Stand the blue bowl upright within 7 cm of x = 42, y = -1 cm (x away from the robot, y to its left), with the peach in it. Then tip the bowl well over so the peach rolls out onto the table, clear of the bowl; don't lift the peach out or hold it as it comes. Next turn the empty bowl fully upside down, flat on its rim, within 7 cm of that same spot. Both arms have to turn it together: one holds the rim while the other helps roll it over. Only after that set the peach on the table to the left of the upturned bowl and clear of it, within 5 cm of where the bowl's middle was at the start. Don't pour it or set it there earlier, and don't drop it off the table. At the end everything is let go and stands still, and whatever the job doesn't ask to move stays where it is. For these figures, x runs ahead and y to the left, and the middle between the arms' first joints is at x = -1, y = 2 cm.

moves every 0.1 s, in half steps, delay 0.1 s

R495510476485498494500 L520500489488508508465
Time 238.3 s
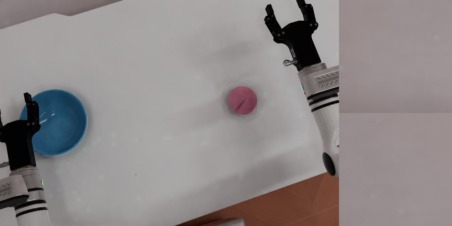C576 R558697361470498595595502530062e588648266 L419706312473508596595488528062e450648218

R492522453471496487500 L541502476478516516465
R497514446462496488500e611416579 L543492471473520517476e382424514
R503510443461498485500e592418564 L540490468472522518494
R498514440461496485500 L540494469473520517500
R499518447462496488500 L541498472473520517500
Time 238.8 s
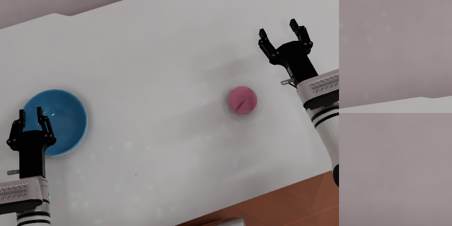C576 R555703349469526591595500533062e604636278 L430707306485525596599507514028e431636221

R498522451464498487500 L545498472473520517500
R494520449464498487500 L543498471472520518500
R491522446464496487500 L545500472473520517500
R493522447466496487500 L546498474473520517500
R493522447466496487500 L526498485482534551500
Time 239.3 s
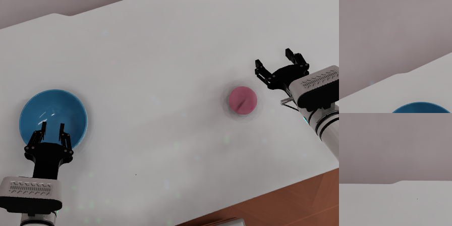C576 R554710334471557577593499536062e609623286 L442707298496546589596525491028e423622227

R491522446464496487500 L508496497494550585500
R488520447465496485500 L501498503498554593500
R488520447467496486500 L507498503498554593500
R489510469481498494500 L505498504499532552500
R492510473483498495500 L507498503499526543500
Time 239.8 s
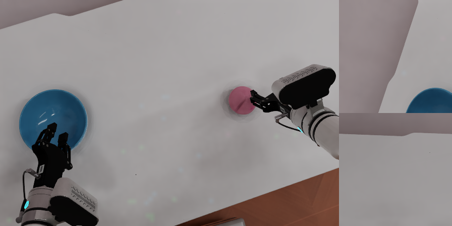C576 R552716320477580555592499539062e604613294 L443707296497550587546578457028e426618236

R495514467478498490500 L504498502498534560500
R489512465477498492500 L506500501499534556500
R492504483488498497500 L505500502500520530500
R496504485491498496500 L504500502500516524500
R498506484489500495500 L501498503500518530500
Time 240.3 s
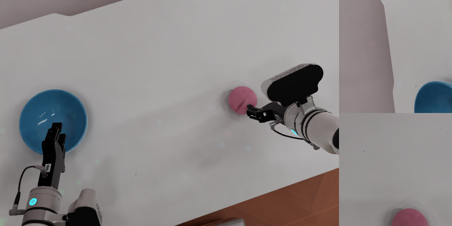C576 R550719313482589542591500541062e599608297 L444707297498550587500587450028e430618241

R496508485489500495500 L502500501498516530500
R495506487491498496500 L504498502498514523500
R496506485493498497500 L504500500499514522500
R497506486493498497500 L502500501499514522500
R497506486491498496500 L502500501499514522500
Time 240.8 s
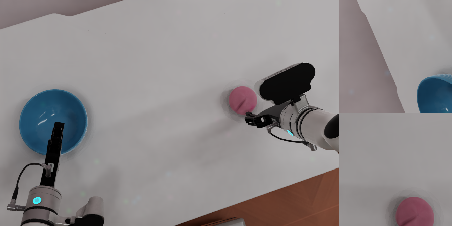C576 R550720309485593534591500541062e595605299 L444707297497550586473583451028e433618244

R496504489495500498500 L501500503501510518500
R497502497 L502500501499528548500
L502500501499548582500
L505500502498554593500
L510500502497556592500
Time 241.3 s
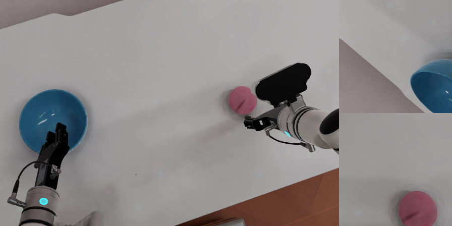C576 R549721308486594532591500542062e593604299 L443707296497550587426557465028e439618248

L510498502496556594500
L510500502498556595500
L513502501499532552500
L511502500500510511500
L504500502
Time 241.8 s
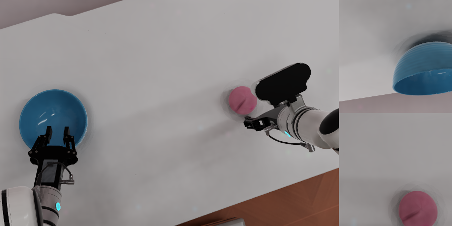C576 R549721308486594532591500542062e593604299 L443707297497550587400494500028e451621253

hold
hold
hold
R482504512500496500500 L521518511504500500500
R465510526500492500500 L541536522506500501500
R464506521499492502500 L542536514
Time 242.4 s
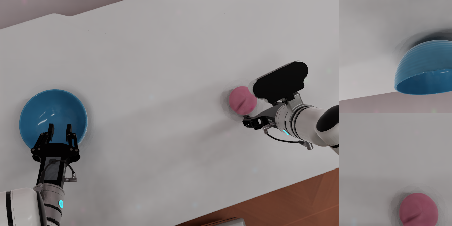C576 R548722310486594531590499543062e591604300 L446709299497548588400493501028e452623253

R475512513 L532534512503500499500
R480516511498496499500 L524534515e496528479
R483514510 L524532510503500499500e490524478
R486516507 L509526508
R494520504 L504526506
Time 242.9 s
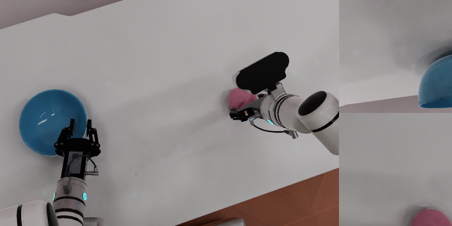C576 R542725314485594531589499546062e586605300 L453717303498546589400493501028e454629249

R495520502 L507524505
R498514499 L504516502e485512485
R498510499 L502514501e480510485
R498512499 L495514502
R497514501 L497514503
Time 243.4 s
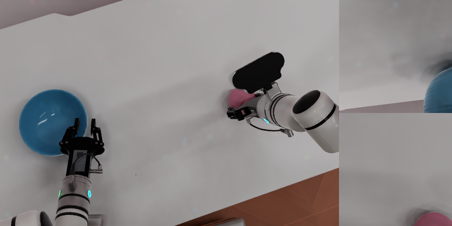C576 R541728315485594530589500546062e585607300 L454721304498546589400493501028e453632246

R497514501 L501516503
R497514501 L504518502
R496508498 L502512501e487508485
R500504496 L503506499e485504489
L495500498
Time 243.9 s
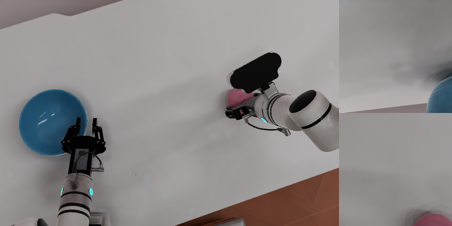C576 R541731316485594530589499546062e584609299 L454724305498546589400494501028e452634243

L496500498
hold
hold
R498500499499500502494 L501500498500500500494
R498500499500500500494 L501500498500500500494
R500500500500500500487 L501500498501500498487
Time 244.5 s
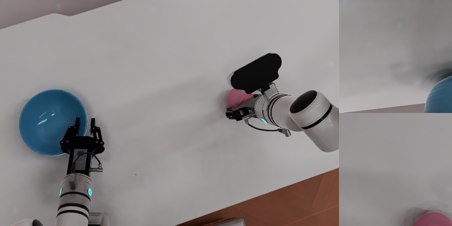C576 R541731316484594530589500546059e584609299 L453724305498545589400493501024e451634243

R498500499500500500487 L500500500501500498487
R498500499500500500487 L499500502500500500489
R500500500500500500487 L499500502500500500492
R500500500500500500494 L498500499500500500494
R500500500500500500494 L498500499500500500495
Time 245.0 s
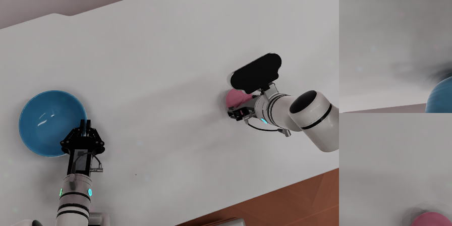C576 R541731316484594530589500546050e584609299 L454724305498545589400494501005e451634243

R500500500500500500494 L500500500500500500495
R500500500500500500504 L500500500500500500495
L500500500500500500495
R500476500 L500490500500500500504
R500456500 L500482500
R499450508 L499478502
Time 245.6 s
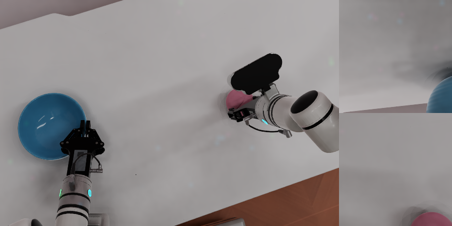C576 R541728314484594529588500547050e584608299 L454723304498546589400494501005e450634243

R502470510 L498486504
R501478507 L499490502
R503476503 L499490502e483492499
R500474504 L499490502e481492498
R502480505 L496492498
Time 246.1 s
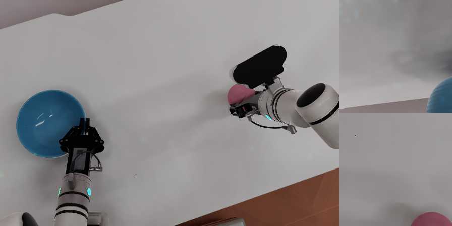C576 R540721315484594530588500547050e585601301 L454720305498545589400494501005e449631245

R502482505 L497494497
R503484503 L500492500
R500484504 L501492503
R501484503 L501492503
R500488504 L501494503
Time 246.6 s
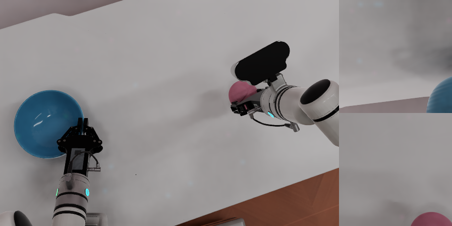C576 R541717315484594530588500547050e585597301 L453719304498546589400494501005e447630245

R502494505 L499496502
R501498503
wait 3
R486488503500500504500 L531500505500506500500
R471476502499502508500 L561502509500512500500
R463472504496502509500 L577504510501514498500
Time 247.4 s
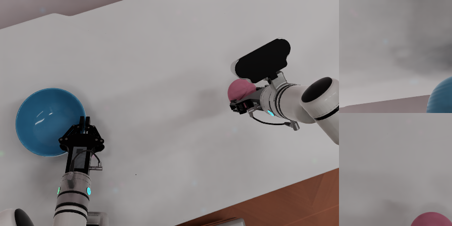C576 R539715315483594530589502546050e585595301 L456718305500545589400493503005e448629246

R462474503496502509500 L577504510500514500500
R461474505498502510500 L578502512500514500500
R463474504499502508500 L576502511501512498500
R463480504498502505500 L574504511500512500500e514506502
R457484503498502505500 L576504511500514500500e511504500
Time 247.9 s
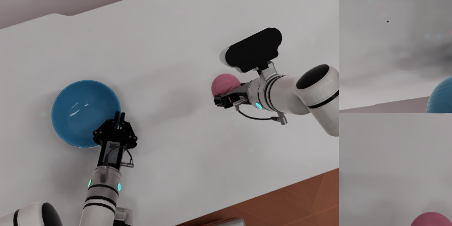C576 R530708316476593528589509545050e583591302 L475718308510545589401493515005e455630248

R457486503498502505500 L572502510499514497500
R456492500 L572504510498514499500
R454496501 L578502512500514500500
R452496499 L574502511501512498500
R446498498 L574504511501514498500e513510495
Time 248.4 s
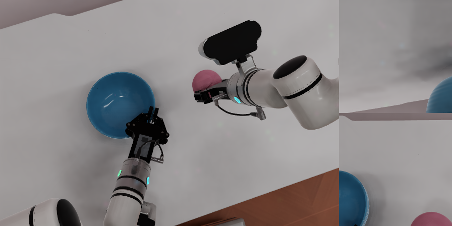C576 R519706317474593527589512543050e576589301 L493719311520546587404494526005e460631249

R441500500 L576508511500514500500e512512492
R453500497 L551506507500508500500
R451502496 L549510504500508500500
R443502501 L556512507500510500500
R435506500 L544518504500508500500e508520482
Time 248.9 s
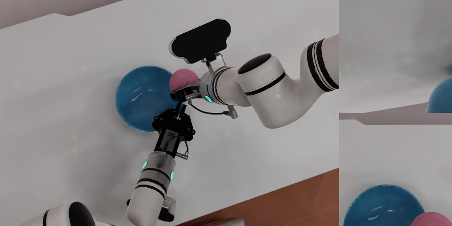C576 R507706318474593527589512543050e565590299 L507721313528546584406493535005e464633248

R440514498 L525522502e496526474
R452532499 L503518499
R461546498 L501506498
R477564497 L503502499501500498520
R486574496 L501502498501500498520
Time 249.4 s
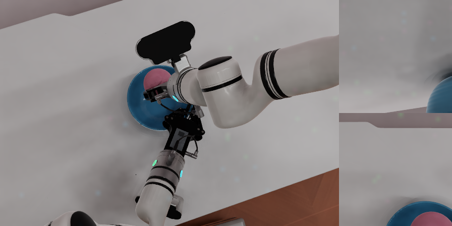C576 R494712319474593527589512544050e555598295 L512724314530545584407494537007e465637245

R498550495 L501502498500502500515e482506490
R501544494 Le479506489
R496548500 L495504498
R500552496
R501544492
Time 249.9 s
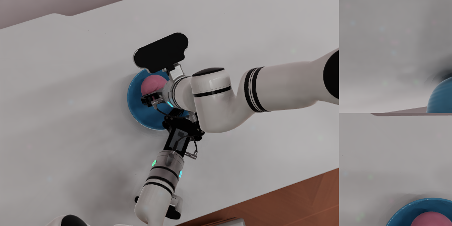C576 R493725320474593527589512544050e553609291 L512724313531545584408494538024e463638244

R502526495499500502514
R502510496499500502513 Le488504493
R501502498500498500510 Le488504493
hold
hold
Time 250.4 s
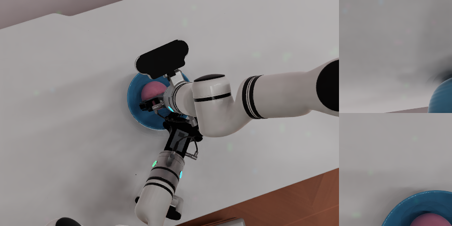C576 R493729319473593527589513544062e552614290 L512724313531545584408494538024e462638243

hold
hold
R500494500
R500488500
R499478502
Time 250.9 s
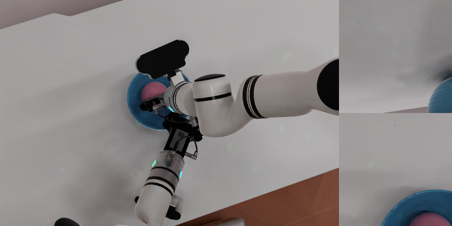C576 R493728319473593526589513544062e553613290 L512724313531545584408494538024e462638242

R498474504
R498462505 Le487506490
R500452504 Le485506489
R504450506505500502500
R508458508507500505500
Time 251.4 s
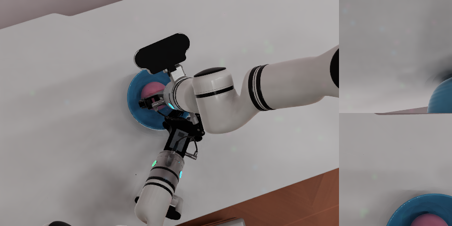C576 R493720318473593526589514543062e554606293 L512724313531545584408494538024e460639241

R508466508507496503500
R508472508507498503500
R505478504505498502500
R505482504 Le486508487
R505484504503500503500 Le487508485
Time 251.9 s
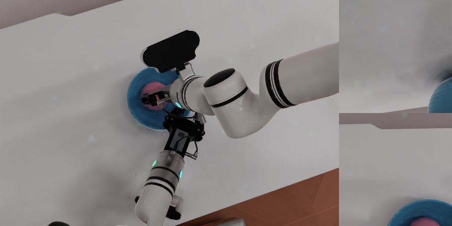C576 R495713319470591530588515544062e558600296 L512724313531545584408494538024e460639241

R503482503 L496502498
R504484502504500502500
R502486505
R499494502
hold
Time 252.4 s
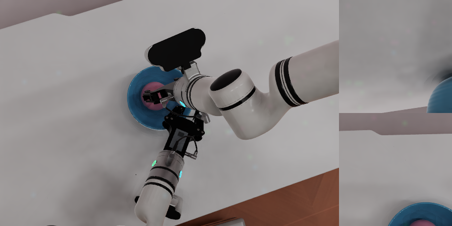C576 R496710319469589532588516544062e560598297 L512724313531545584408494538024e459640240

hold
hold
hold
R528494501507502510476 L500500500500500500476
R557488503512506518476 L500500500500500500476
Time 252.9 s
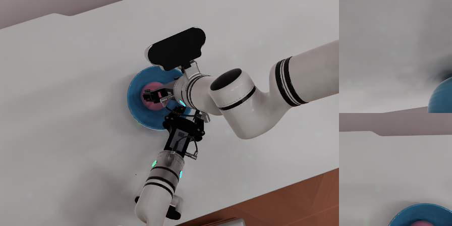C576 R496709319467589533588517544058e562599297 L512724313531545584408494538019e459640239

R564492508511504516484 L500500500500500500486
R562492512512506516500 L500500500500500500495
R570490511513508519500 L500500500500500500495
R565496507509508515500 L500500500500500500495
R564492508510508517500 Le491506490
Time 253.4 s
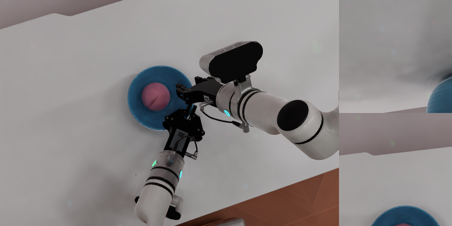C576 R510707320456578543587526542038e585607299 L512724313531545584408494538005e458640239

R567488506513508521500 Le490506487
R568498504509510515500
R538502503504506506500 L492478492494490489495
R511502500 L487458485489482475495
L483452484487478470495
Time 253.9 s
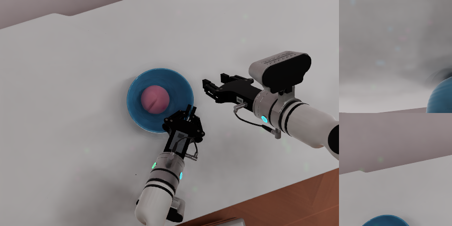C576 R522705322449569551586534539038e603615293 L511722312530546583406500534005e455640238

L476458485487478470495
L476464485489478471495
L473466486489476471495
L473468486489476471495
L473470488491478472495
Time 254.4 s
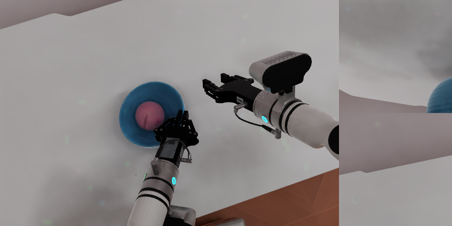C576 R522705322449569551586534539038e604615293 L506713307526549583405529513005e444637236

L470474489491476472495
L467476490491476470495
L468476488491476470495
L465478489492478473495
L465480489493476471495
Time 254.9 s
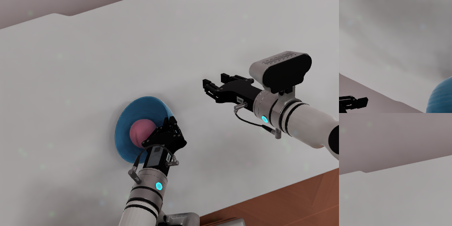C576 R522705322449569551586534539038e604615293 L499709302522551583416553490005e436636230

L461482489493476471495
L462484488493476471495
L459484489492476473495
L459486489494476473495
L457488488495476472495
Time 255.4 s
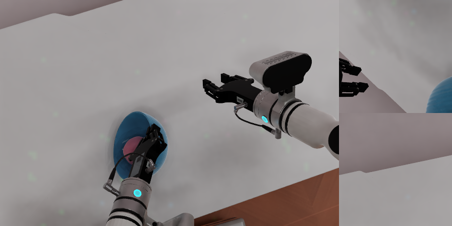C576 R522705322449569551586534539038e604615293 L491706297518554582437571467005e430634221

L454490484495476472495
L452490485494476473495e475486463
L462492497496480474495e481488474
L472494509498482475495
L474494515500482476495
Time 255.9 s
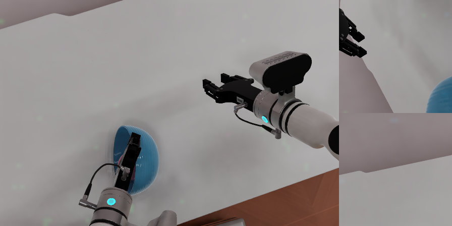C576 R522705321449569551586534539038e604615293 L482706294515556582467581451005e424632212

L472496514500482476495
L474496510500484476495
L473494508503484477495
L472492505505484478495
L472494503503484477495
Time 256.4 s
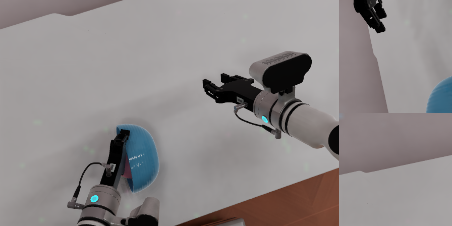C576 R522705321449569551586534539038e604615293 L477706295516553583496585447005e423632206

L471494502504486476495
L471496502506486476495
L470502500504486480495
L472502499503486477495e504504476
L474502500504486476495
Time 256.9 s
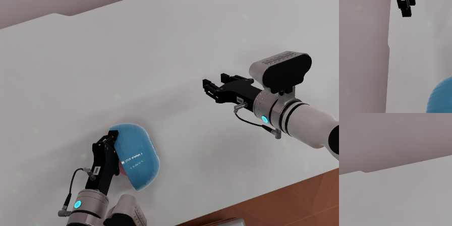C576 R522705321449569551586534539038e604615293 L472706295516548586526582450005e424633197

L472506499504488480495
L472510499504488480495
L474508500503488477495
L473512497504488476495
L474514495504488476495
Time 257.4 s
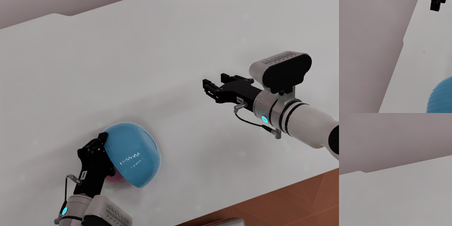C576 R522705321449569551586534539038e604615293 L467708294517542589553573456005e425634195

L493504510504494491495
L512492527
L515484541489494495495
L506482546475490487495
L506484546471486481495
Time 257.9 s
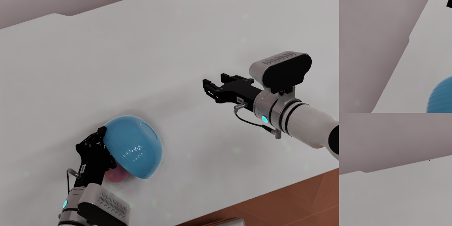C576 R522705321449569551586534539038e604615293 L466709299514545588563565457005e426635199

L502494545472484483495
L503498547474484484495
L502496549473484486495
R484498497495508511500 L502498549474484489495e499448611
R466498494492514523500 L504498550476484490495
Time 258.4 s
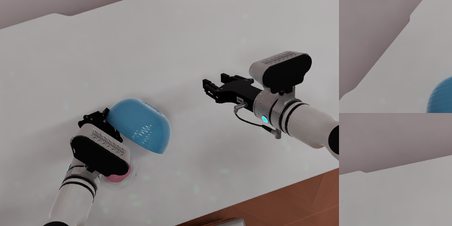C576 R521705322449569551586536538038e604616292 L468711308510567574579540453005e423627219

R456500490490518528500 L502502549476482490495
R457502488490518528500 L503502547476480490495
R455502489490518528500 L509502545476480490495
R456502490490518528500 L511504544476480490495
R455502487489516530500 L513504545476478490495
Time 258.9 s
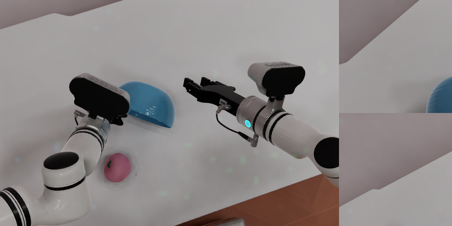C576 R511704320441559555578559520038e604627286 L468715315505583555590520462005e429615242

R455502487489516530500 L516506544476478490495
R474502491494510515500 L515498535490488493495
R475502491494508513500 L515496531492488492495
R473498497495512517500 L513506521485486494495e543494526
R473502492495510517500 L511502529487484494495e547502523
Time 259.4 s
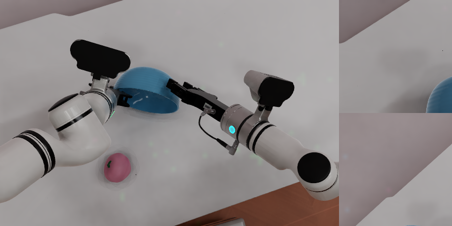C576 R502703319437551559567574507038e602637278 L469718320502592539596509474005e441608254

R484502493497506512500 L512500523495492496495
R485502494497504507500 L516500518496492494495
R481500489496504509500 L519500517494492493495
R477498488495504511500 L522498520494492493495
R474500484495502511500 L527500518495492491495
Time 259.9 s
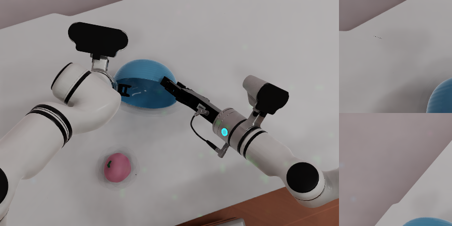C576 R500704320438547563560580500038e599642272 L468719323499595530598507482005e450609258

R470498483494502513500 L529500519496490489495
R469498480495500511500 L531502518495492491495
R492500499 L505504509
L504502506
L500500504
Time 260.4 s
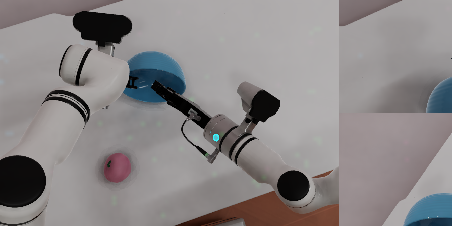C576 R495703317435544563554584497038e597645269 L472719325501597524599502488005e458613259

L498500505
L498500505
L496500505
hold
hold
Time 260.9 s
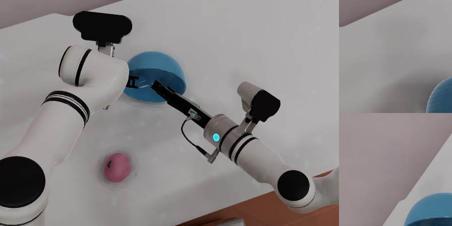C576 R495703317435544563554584497038e596645269 L472720325501597525599502488005e458613259

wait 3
R491508511
R480516522
R472516525
R469514521
R479506513
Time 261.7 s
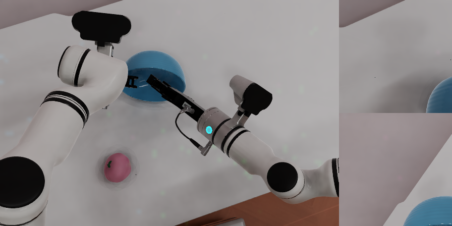C576 R492707322436544563554584496038e592645270 L472720326501597525599502488005e458613259

R481506509
R481510513
R483508514
R486504507e483492514
R495498507e493490516
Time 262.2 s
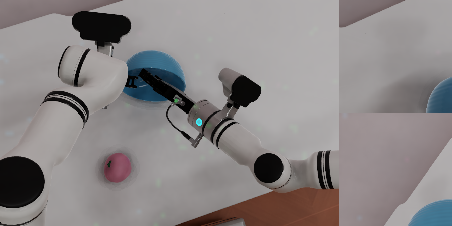C576 R488709325436544563554584496038e588645272 L472720326501597525599502488005e458613259

R504496511
R511494514
R508494512
R508494512
R505496509
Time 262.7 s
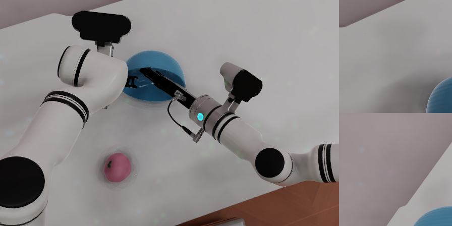C576 R489708328436544563554584497038e588644274 L472719326501597525599502488005e457613259

R502498505
hold
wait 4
R502496496507496494500 L500502500516500498495
R505494489516492489500 L502502501531500498495
R502498481517490486500 L502504495536506498495
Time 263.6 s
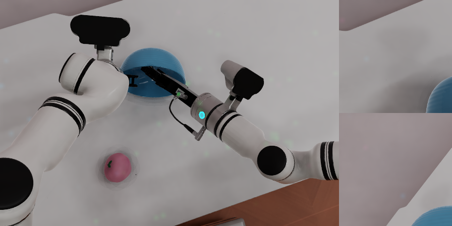C576 R489708328435544563556583501038e588643275 L472720327501594533600502491005e453613258

R503500484520490485500 L503502497538508499495
R499504482517490486500 L504504495538508499495
R500506480517488486500 L505508493538506499495
R498510479517488486500 L506512492538504497495
R498514479519490487500 L507516488538502497495
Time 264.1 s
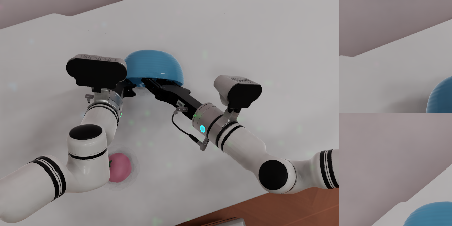C576 R490708324435542563566573519038e588643274 L471719328503578563599505489005e440620247

R497518477519490487500 L506522485535500496495
R497522477517490486500e481506494 L508524486535500496495
R498526471517490486500e478506490 L507526479535500496495
R496524465516490488500 L508526473530500496495
R493518471510492491500 L507524475520502500495
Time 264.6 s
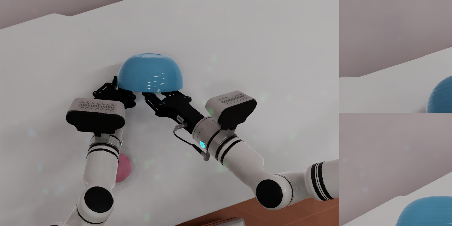C576 R490713319435540565572559536038e584645272 L471722327504553585600505492005e443643224

R497516477508494492500 L509520480519504502495
R497514481508496492500 L508514486517504501495
R498514484507496494500 L507512488514504504495
R499512487506498496500 L508510491512502503495
R501512487506498496500 L508510491510502502495
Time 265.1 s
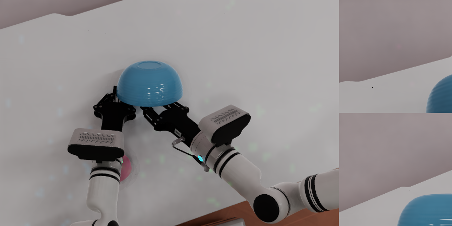C576 R489717314434539564573552544038e581647269 L471724324505538592600506493005e452649221

R501508492 L509510495506502501495
R499508493502498496500 L508508497
R496512494504498495500 L508506497
R494512493 L506506496
R493506490 L503508497
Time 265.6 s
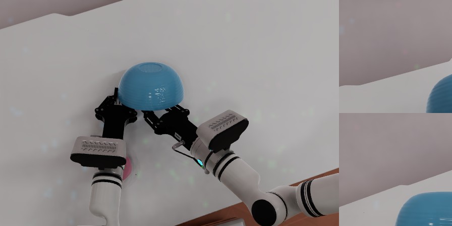C576 R489719313435539565574548547037e579648267 L471725323505533594600506493005e459650222

R497502492 L501506498
R498502495 L503506499
R498502495 L501506498
R500502496 L501506498
R500502496 L501506498
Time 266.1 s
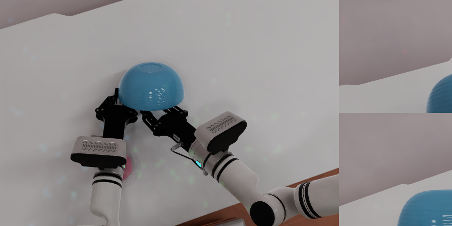C576 R489720312434539565574547547038e578649266 L471725323505533594600506493005e459650222

L501506498
L501504498
L502504496
L502506496
L501506498498500499520
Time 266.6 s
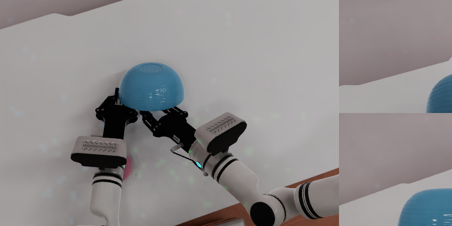C576 R489720312434539564574547547038e578649266 L472725323505533594600506492005e459650222

L501504498497500501520
L502498501500500500516
L499496502
hold
L504496502
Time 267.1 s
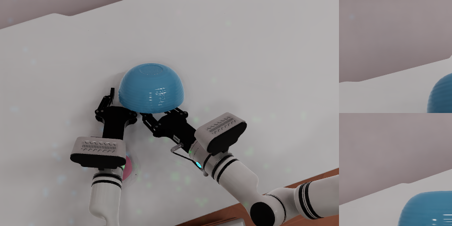C576 R489720312434539564574547547038e578649266 L471726323505535594600506493023e458650221

hold
L496500483493500501500
L496502463484500502500
L491500446473498497500
L487500435464496497500
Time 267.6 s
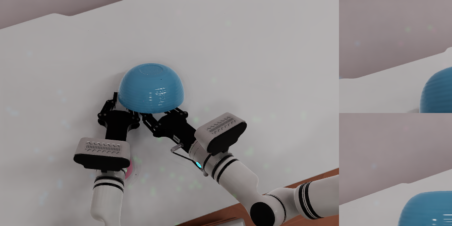C576 R489720312434539564574547547038e578649266 L472726318505542591599509490023e450648217

R500502500 L484496436460496496500
R503504499503498499500 L481494439461496494500
R506506496506496496500 L461480455462498497500
R507508494507496494500 L441466470465500500500
R504506495505496498500 L445466491477500503500
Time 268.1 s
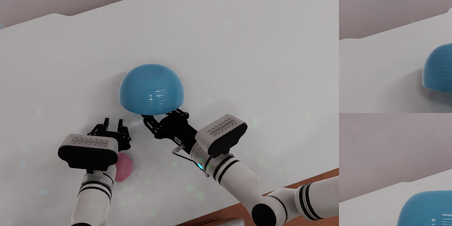C576 R489721311434539564574545550038e578649265 L467725304504570572599504490023e432639213

R508510492507494494500 L477470479486498503538
R513514490511494490500 L506470461487496499538
R516520488509492489500 L515474452486496498526
R518522488510492487500 L509478456487496501507
R521524492511490485500 L509488456487498499500
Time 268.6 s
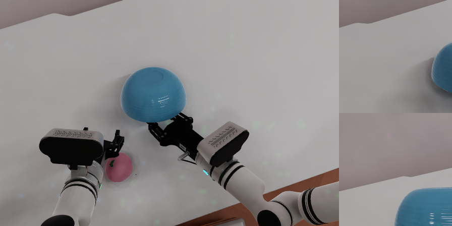C576 R492725308433539563574536557038e579650264 L463718296502579561600503493060e422626220

R523524493511490485500 L510496456487498499500
R522524494511490485500 L508500458489496500500e498486514
R525526498511490485500 L511498459489496500500e500488515
R522526499509490484500 L510498463489498500500
R522524499509490484500 L512498464489498500500
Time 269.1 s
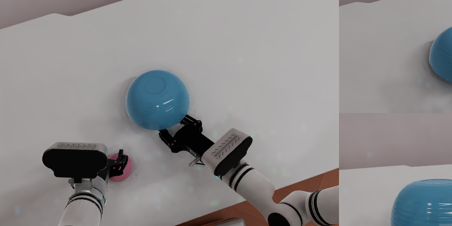C576 R497731306433542561572520566038e580650262 L466717285501585552600502496060e421623222

R521518503511492490500 L509498465489498500500
R521512507512492492500 L511500465489498500500
R514504504510492493500 L509500469491498500500
R512500503510494493500 L509500469492498499500
R517500496506496496500 L511500470492498499500
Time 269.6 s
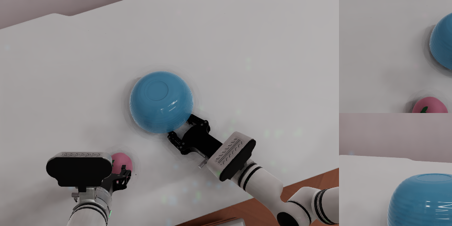C576 R502734306432543559569508572038e580651262 L467717277499590545600501499060e421623224

R518500488 L508500471492498499500
R522500484 L509500474492498499500
R524500480 L509498475494498499500
R530496482499502497500 L507498479494498499500
R531492483 L509500480494498499500
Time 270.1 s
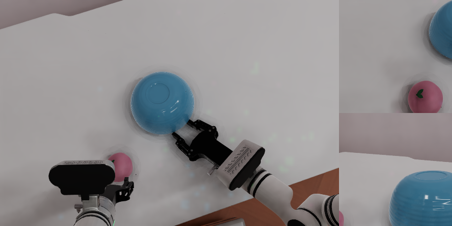C576 R506734302432543559568506574038e585650262 L469718271499592539600501501060e422623224

R548476495492504492500e574478526 L507498484
R562464503487504485500e595462542 L508498486496500498500
R549472513491506492500 L505500489e499494506
R550476515491506490500 L503500493
R549464508486504487500 L502498495
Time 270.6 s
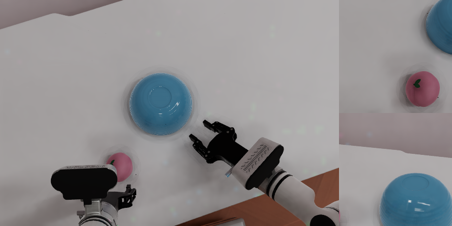C576 R516728300437552557570506572038e600645268 L470718267499593535600500503060e422623225

R554458515486506487500 L502498495498500499500
R541474516493506490500 L502500495
R532478512494504493500
R528478510492502492500
R529476513494504493500
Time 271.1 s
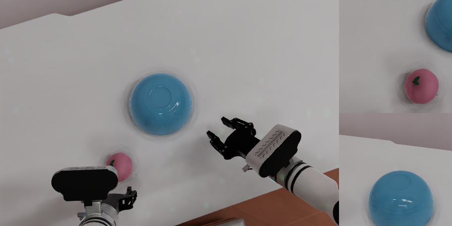C576 R525721301443563553572506569038e609636275 L470718266499594535600500503060e422623225

R523480512496504494500 L501498498
R518486508498502495500
R513486510497502497500
R514488508
R512488507499500497500
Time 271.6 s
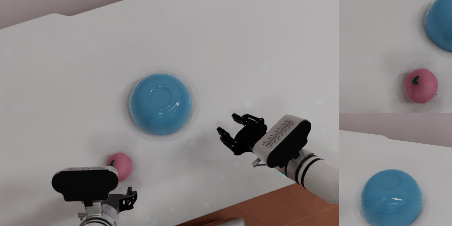C576 R530717302447567552574506567038e612630279 L470717266499594535600500502060e422623225

R513490506498500495500
R510490507
R508492508
R504496506
R500498504
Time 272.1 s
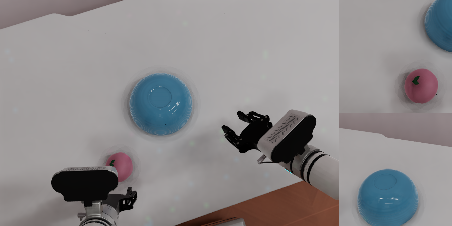C576 R532715302449569551574505567038e613627281 L470717266499594535600500502060e422623226

R500498504
R500498504
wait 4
L504514526498502499500
L508524552
L507518549
L508522536502502501500
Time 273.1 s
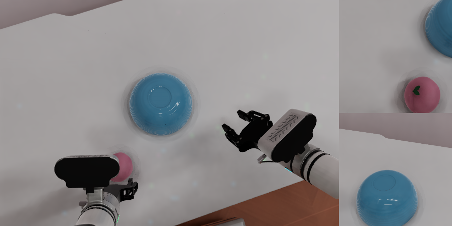C576 R532715303449569551574505567038e613627281 L471720272499594534600500502060e424623228

L506526531
L507520525
L506520516498502499500
L503524512
L502522510
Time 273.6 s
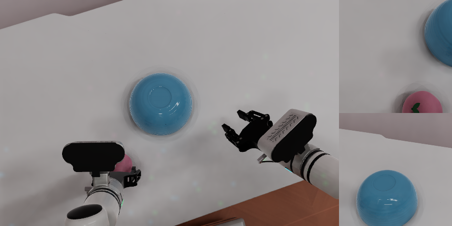C576 R532715303449569551574505567038e613627281 L472725278500594534600500500060e427624232

L503514503
L503512503
L500514504
L500516504
L502516505
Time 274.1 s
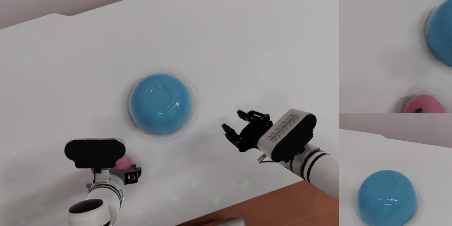C576 R532715303449569551574505567038e613627281 L472729279500594534600500500060e428626232

L502514505
L503508503
L502504501
hold
hold
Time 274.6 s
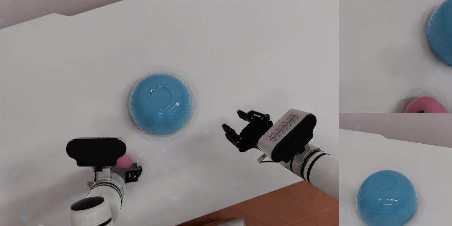C576 R532715303449569551574505567038e613627281 L472731280500594534600500500060e429627232

hold
L501502498500500500494
L501502498500500500494
L500500500500500500487
L500500500500500500487
L500500500500500500487
L500500500500500500487
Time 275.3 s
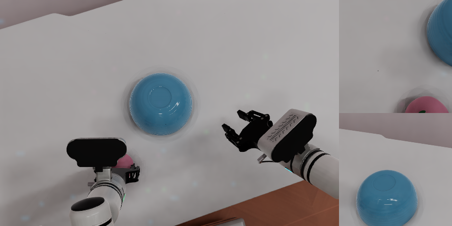C576 R532715303449569551574505567038e613627281 L472731280500594534600500500051e429627232

L500500500500500500494
L500500500500500500494
L500480500500500500494
L500460500500500500504
L500448504
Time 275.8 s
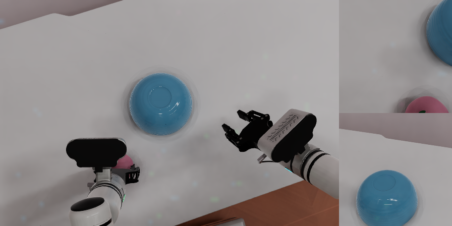C576 R532715303449569551574505567038e613627281 L472729280500594534600500500051e429626233

L498448504
L499468502
L497488501
hold
hold
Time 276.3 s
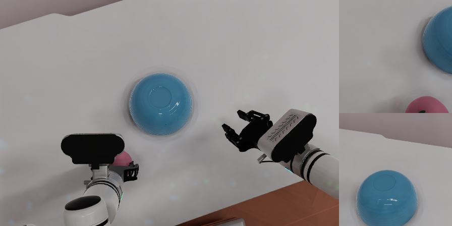C576 R532715303449569551574505567038e613627281 L472721280500594534600500500051e426621234

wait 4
L476500516500494500500
L451502533500486500500
L431504542502482501500
L434504541502484501500
L432504540501482503500
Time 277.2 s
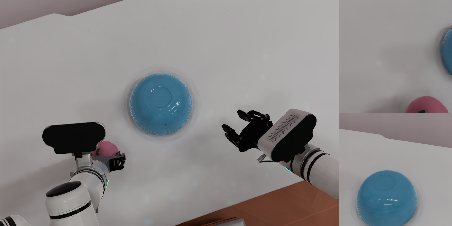C576 R532715303449569551574505567038e613627281 L463722286498594534600499509051e425619234

L434502541501482503500
L436502542500484500500
L436504542500484500500
L439502539502484501500
L447508536502486501500
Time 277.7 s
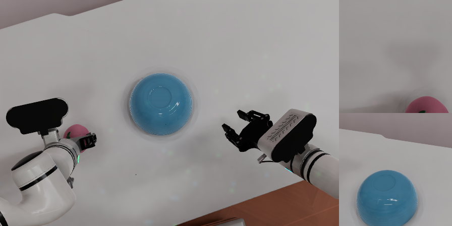C576 R532715303449569551574505567038e613627281 L448723295492594533597500523051e424616235

L451510531500486500500
L464510523500490500500
L476512520500492500500
L482514516500494500500
L485514515502494501500
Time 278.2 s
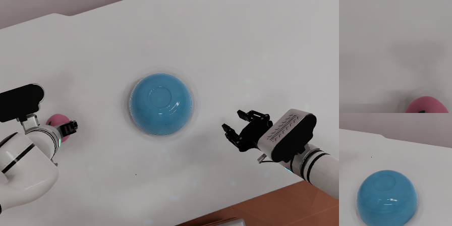C576 R532715303449569551574505567038e613627281 L438726301489594532595500531051e425616236

L489510510
L496512505
L499514502
L500518500
L499518497
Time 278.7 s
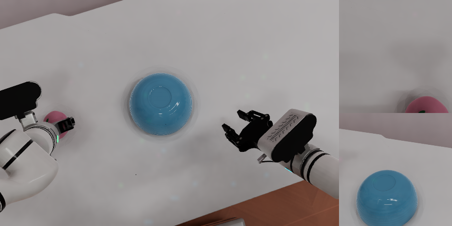C576 R532715303449569551574505567038e613627281 L436728303488594533594500533051e427618237

L499516497
L500510500
L500504500
hold
hold
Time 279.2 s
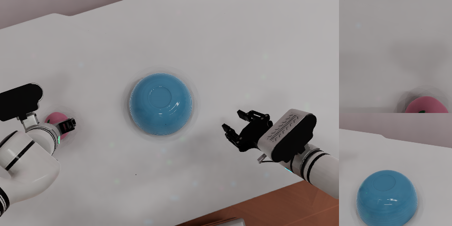C576 R532715303449569551574505567038e613627281 L436731303488594533594500533051e428620237

L501502498498500499514
L501502498498500499511
L499500502500500500508
hold
hold
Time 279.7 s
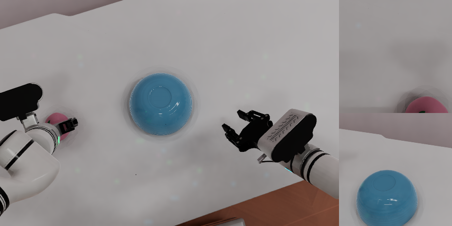C576 R532715303449569551574505567038e613627281 L436731303488594532594500533060e428619237

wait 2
L500494500
L500488500
L498480499
L497474501
L499460502
L499450502
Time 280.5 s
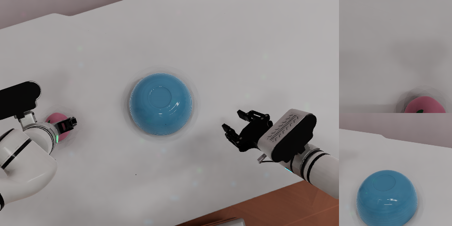C576 R532715303449569551574505567038e613627281 L436727302489594532594500533060e426616237

L506436476
L514424449
L517420436
L515420437
L505452463
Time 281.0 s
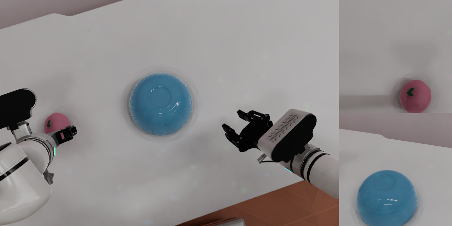C576 R532715303449569551574505567038e613627281 L440710293489594532594500534060e418607232

L497482488
L496496498
hold
hold
hold
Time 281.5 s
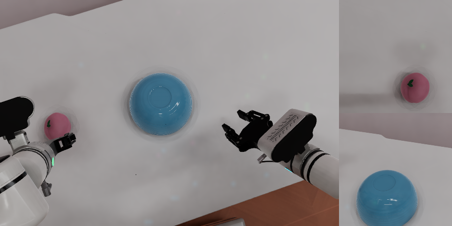C576 R532715303449569551574505567038e613627281 L441706290489594532594500533060e416603230

hold
hold
hold
hold
hold
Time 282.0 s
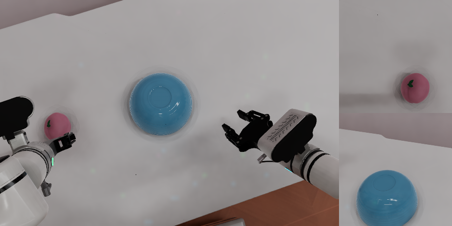C576 R532715303449569551574505567038e613627281 L441706290488594532594500533060e416603230

hold
hold
hold
hold
hold
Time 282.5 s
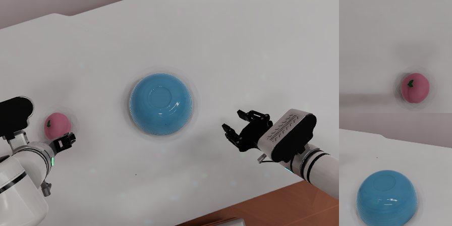C576 R532715303449569551574505567038e613627281 L441706290488594532594500533060e416603230

done
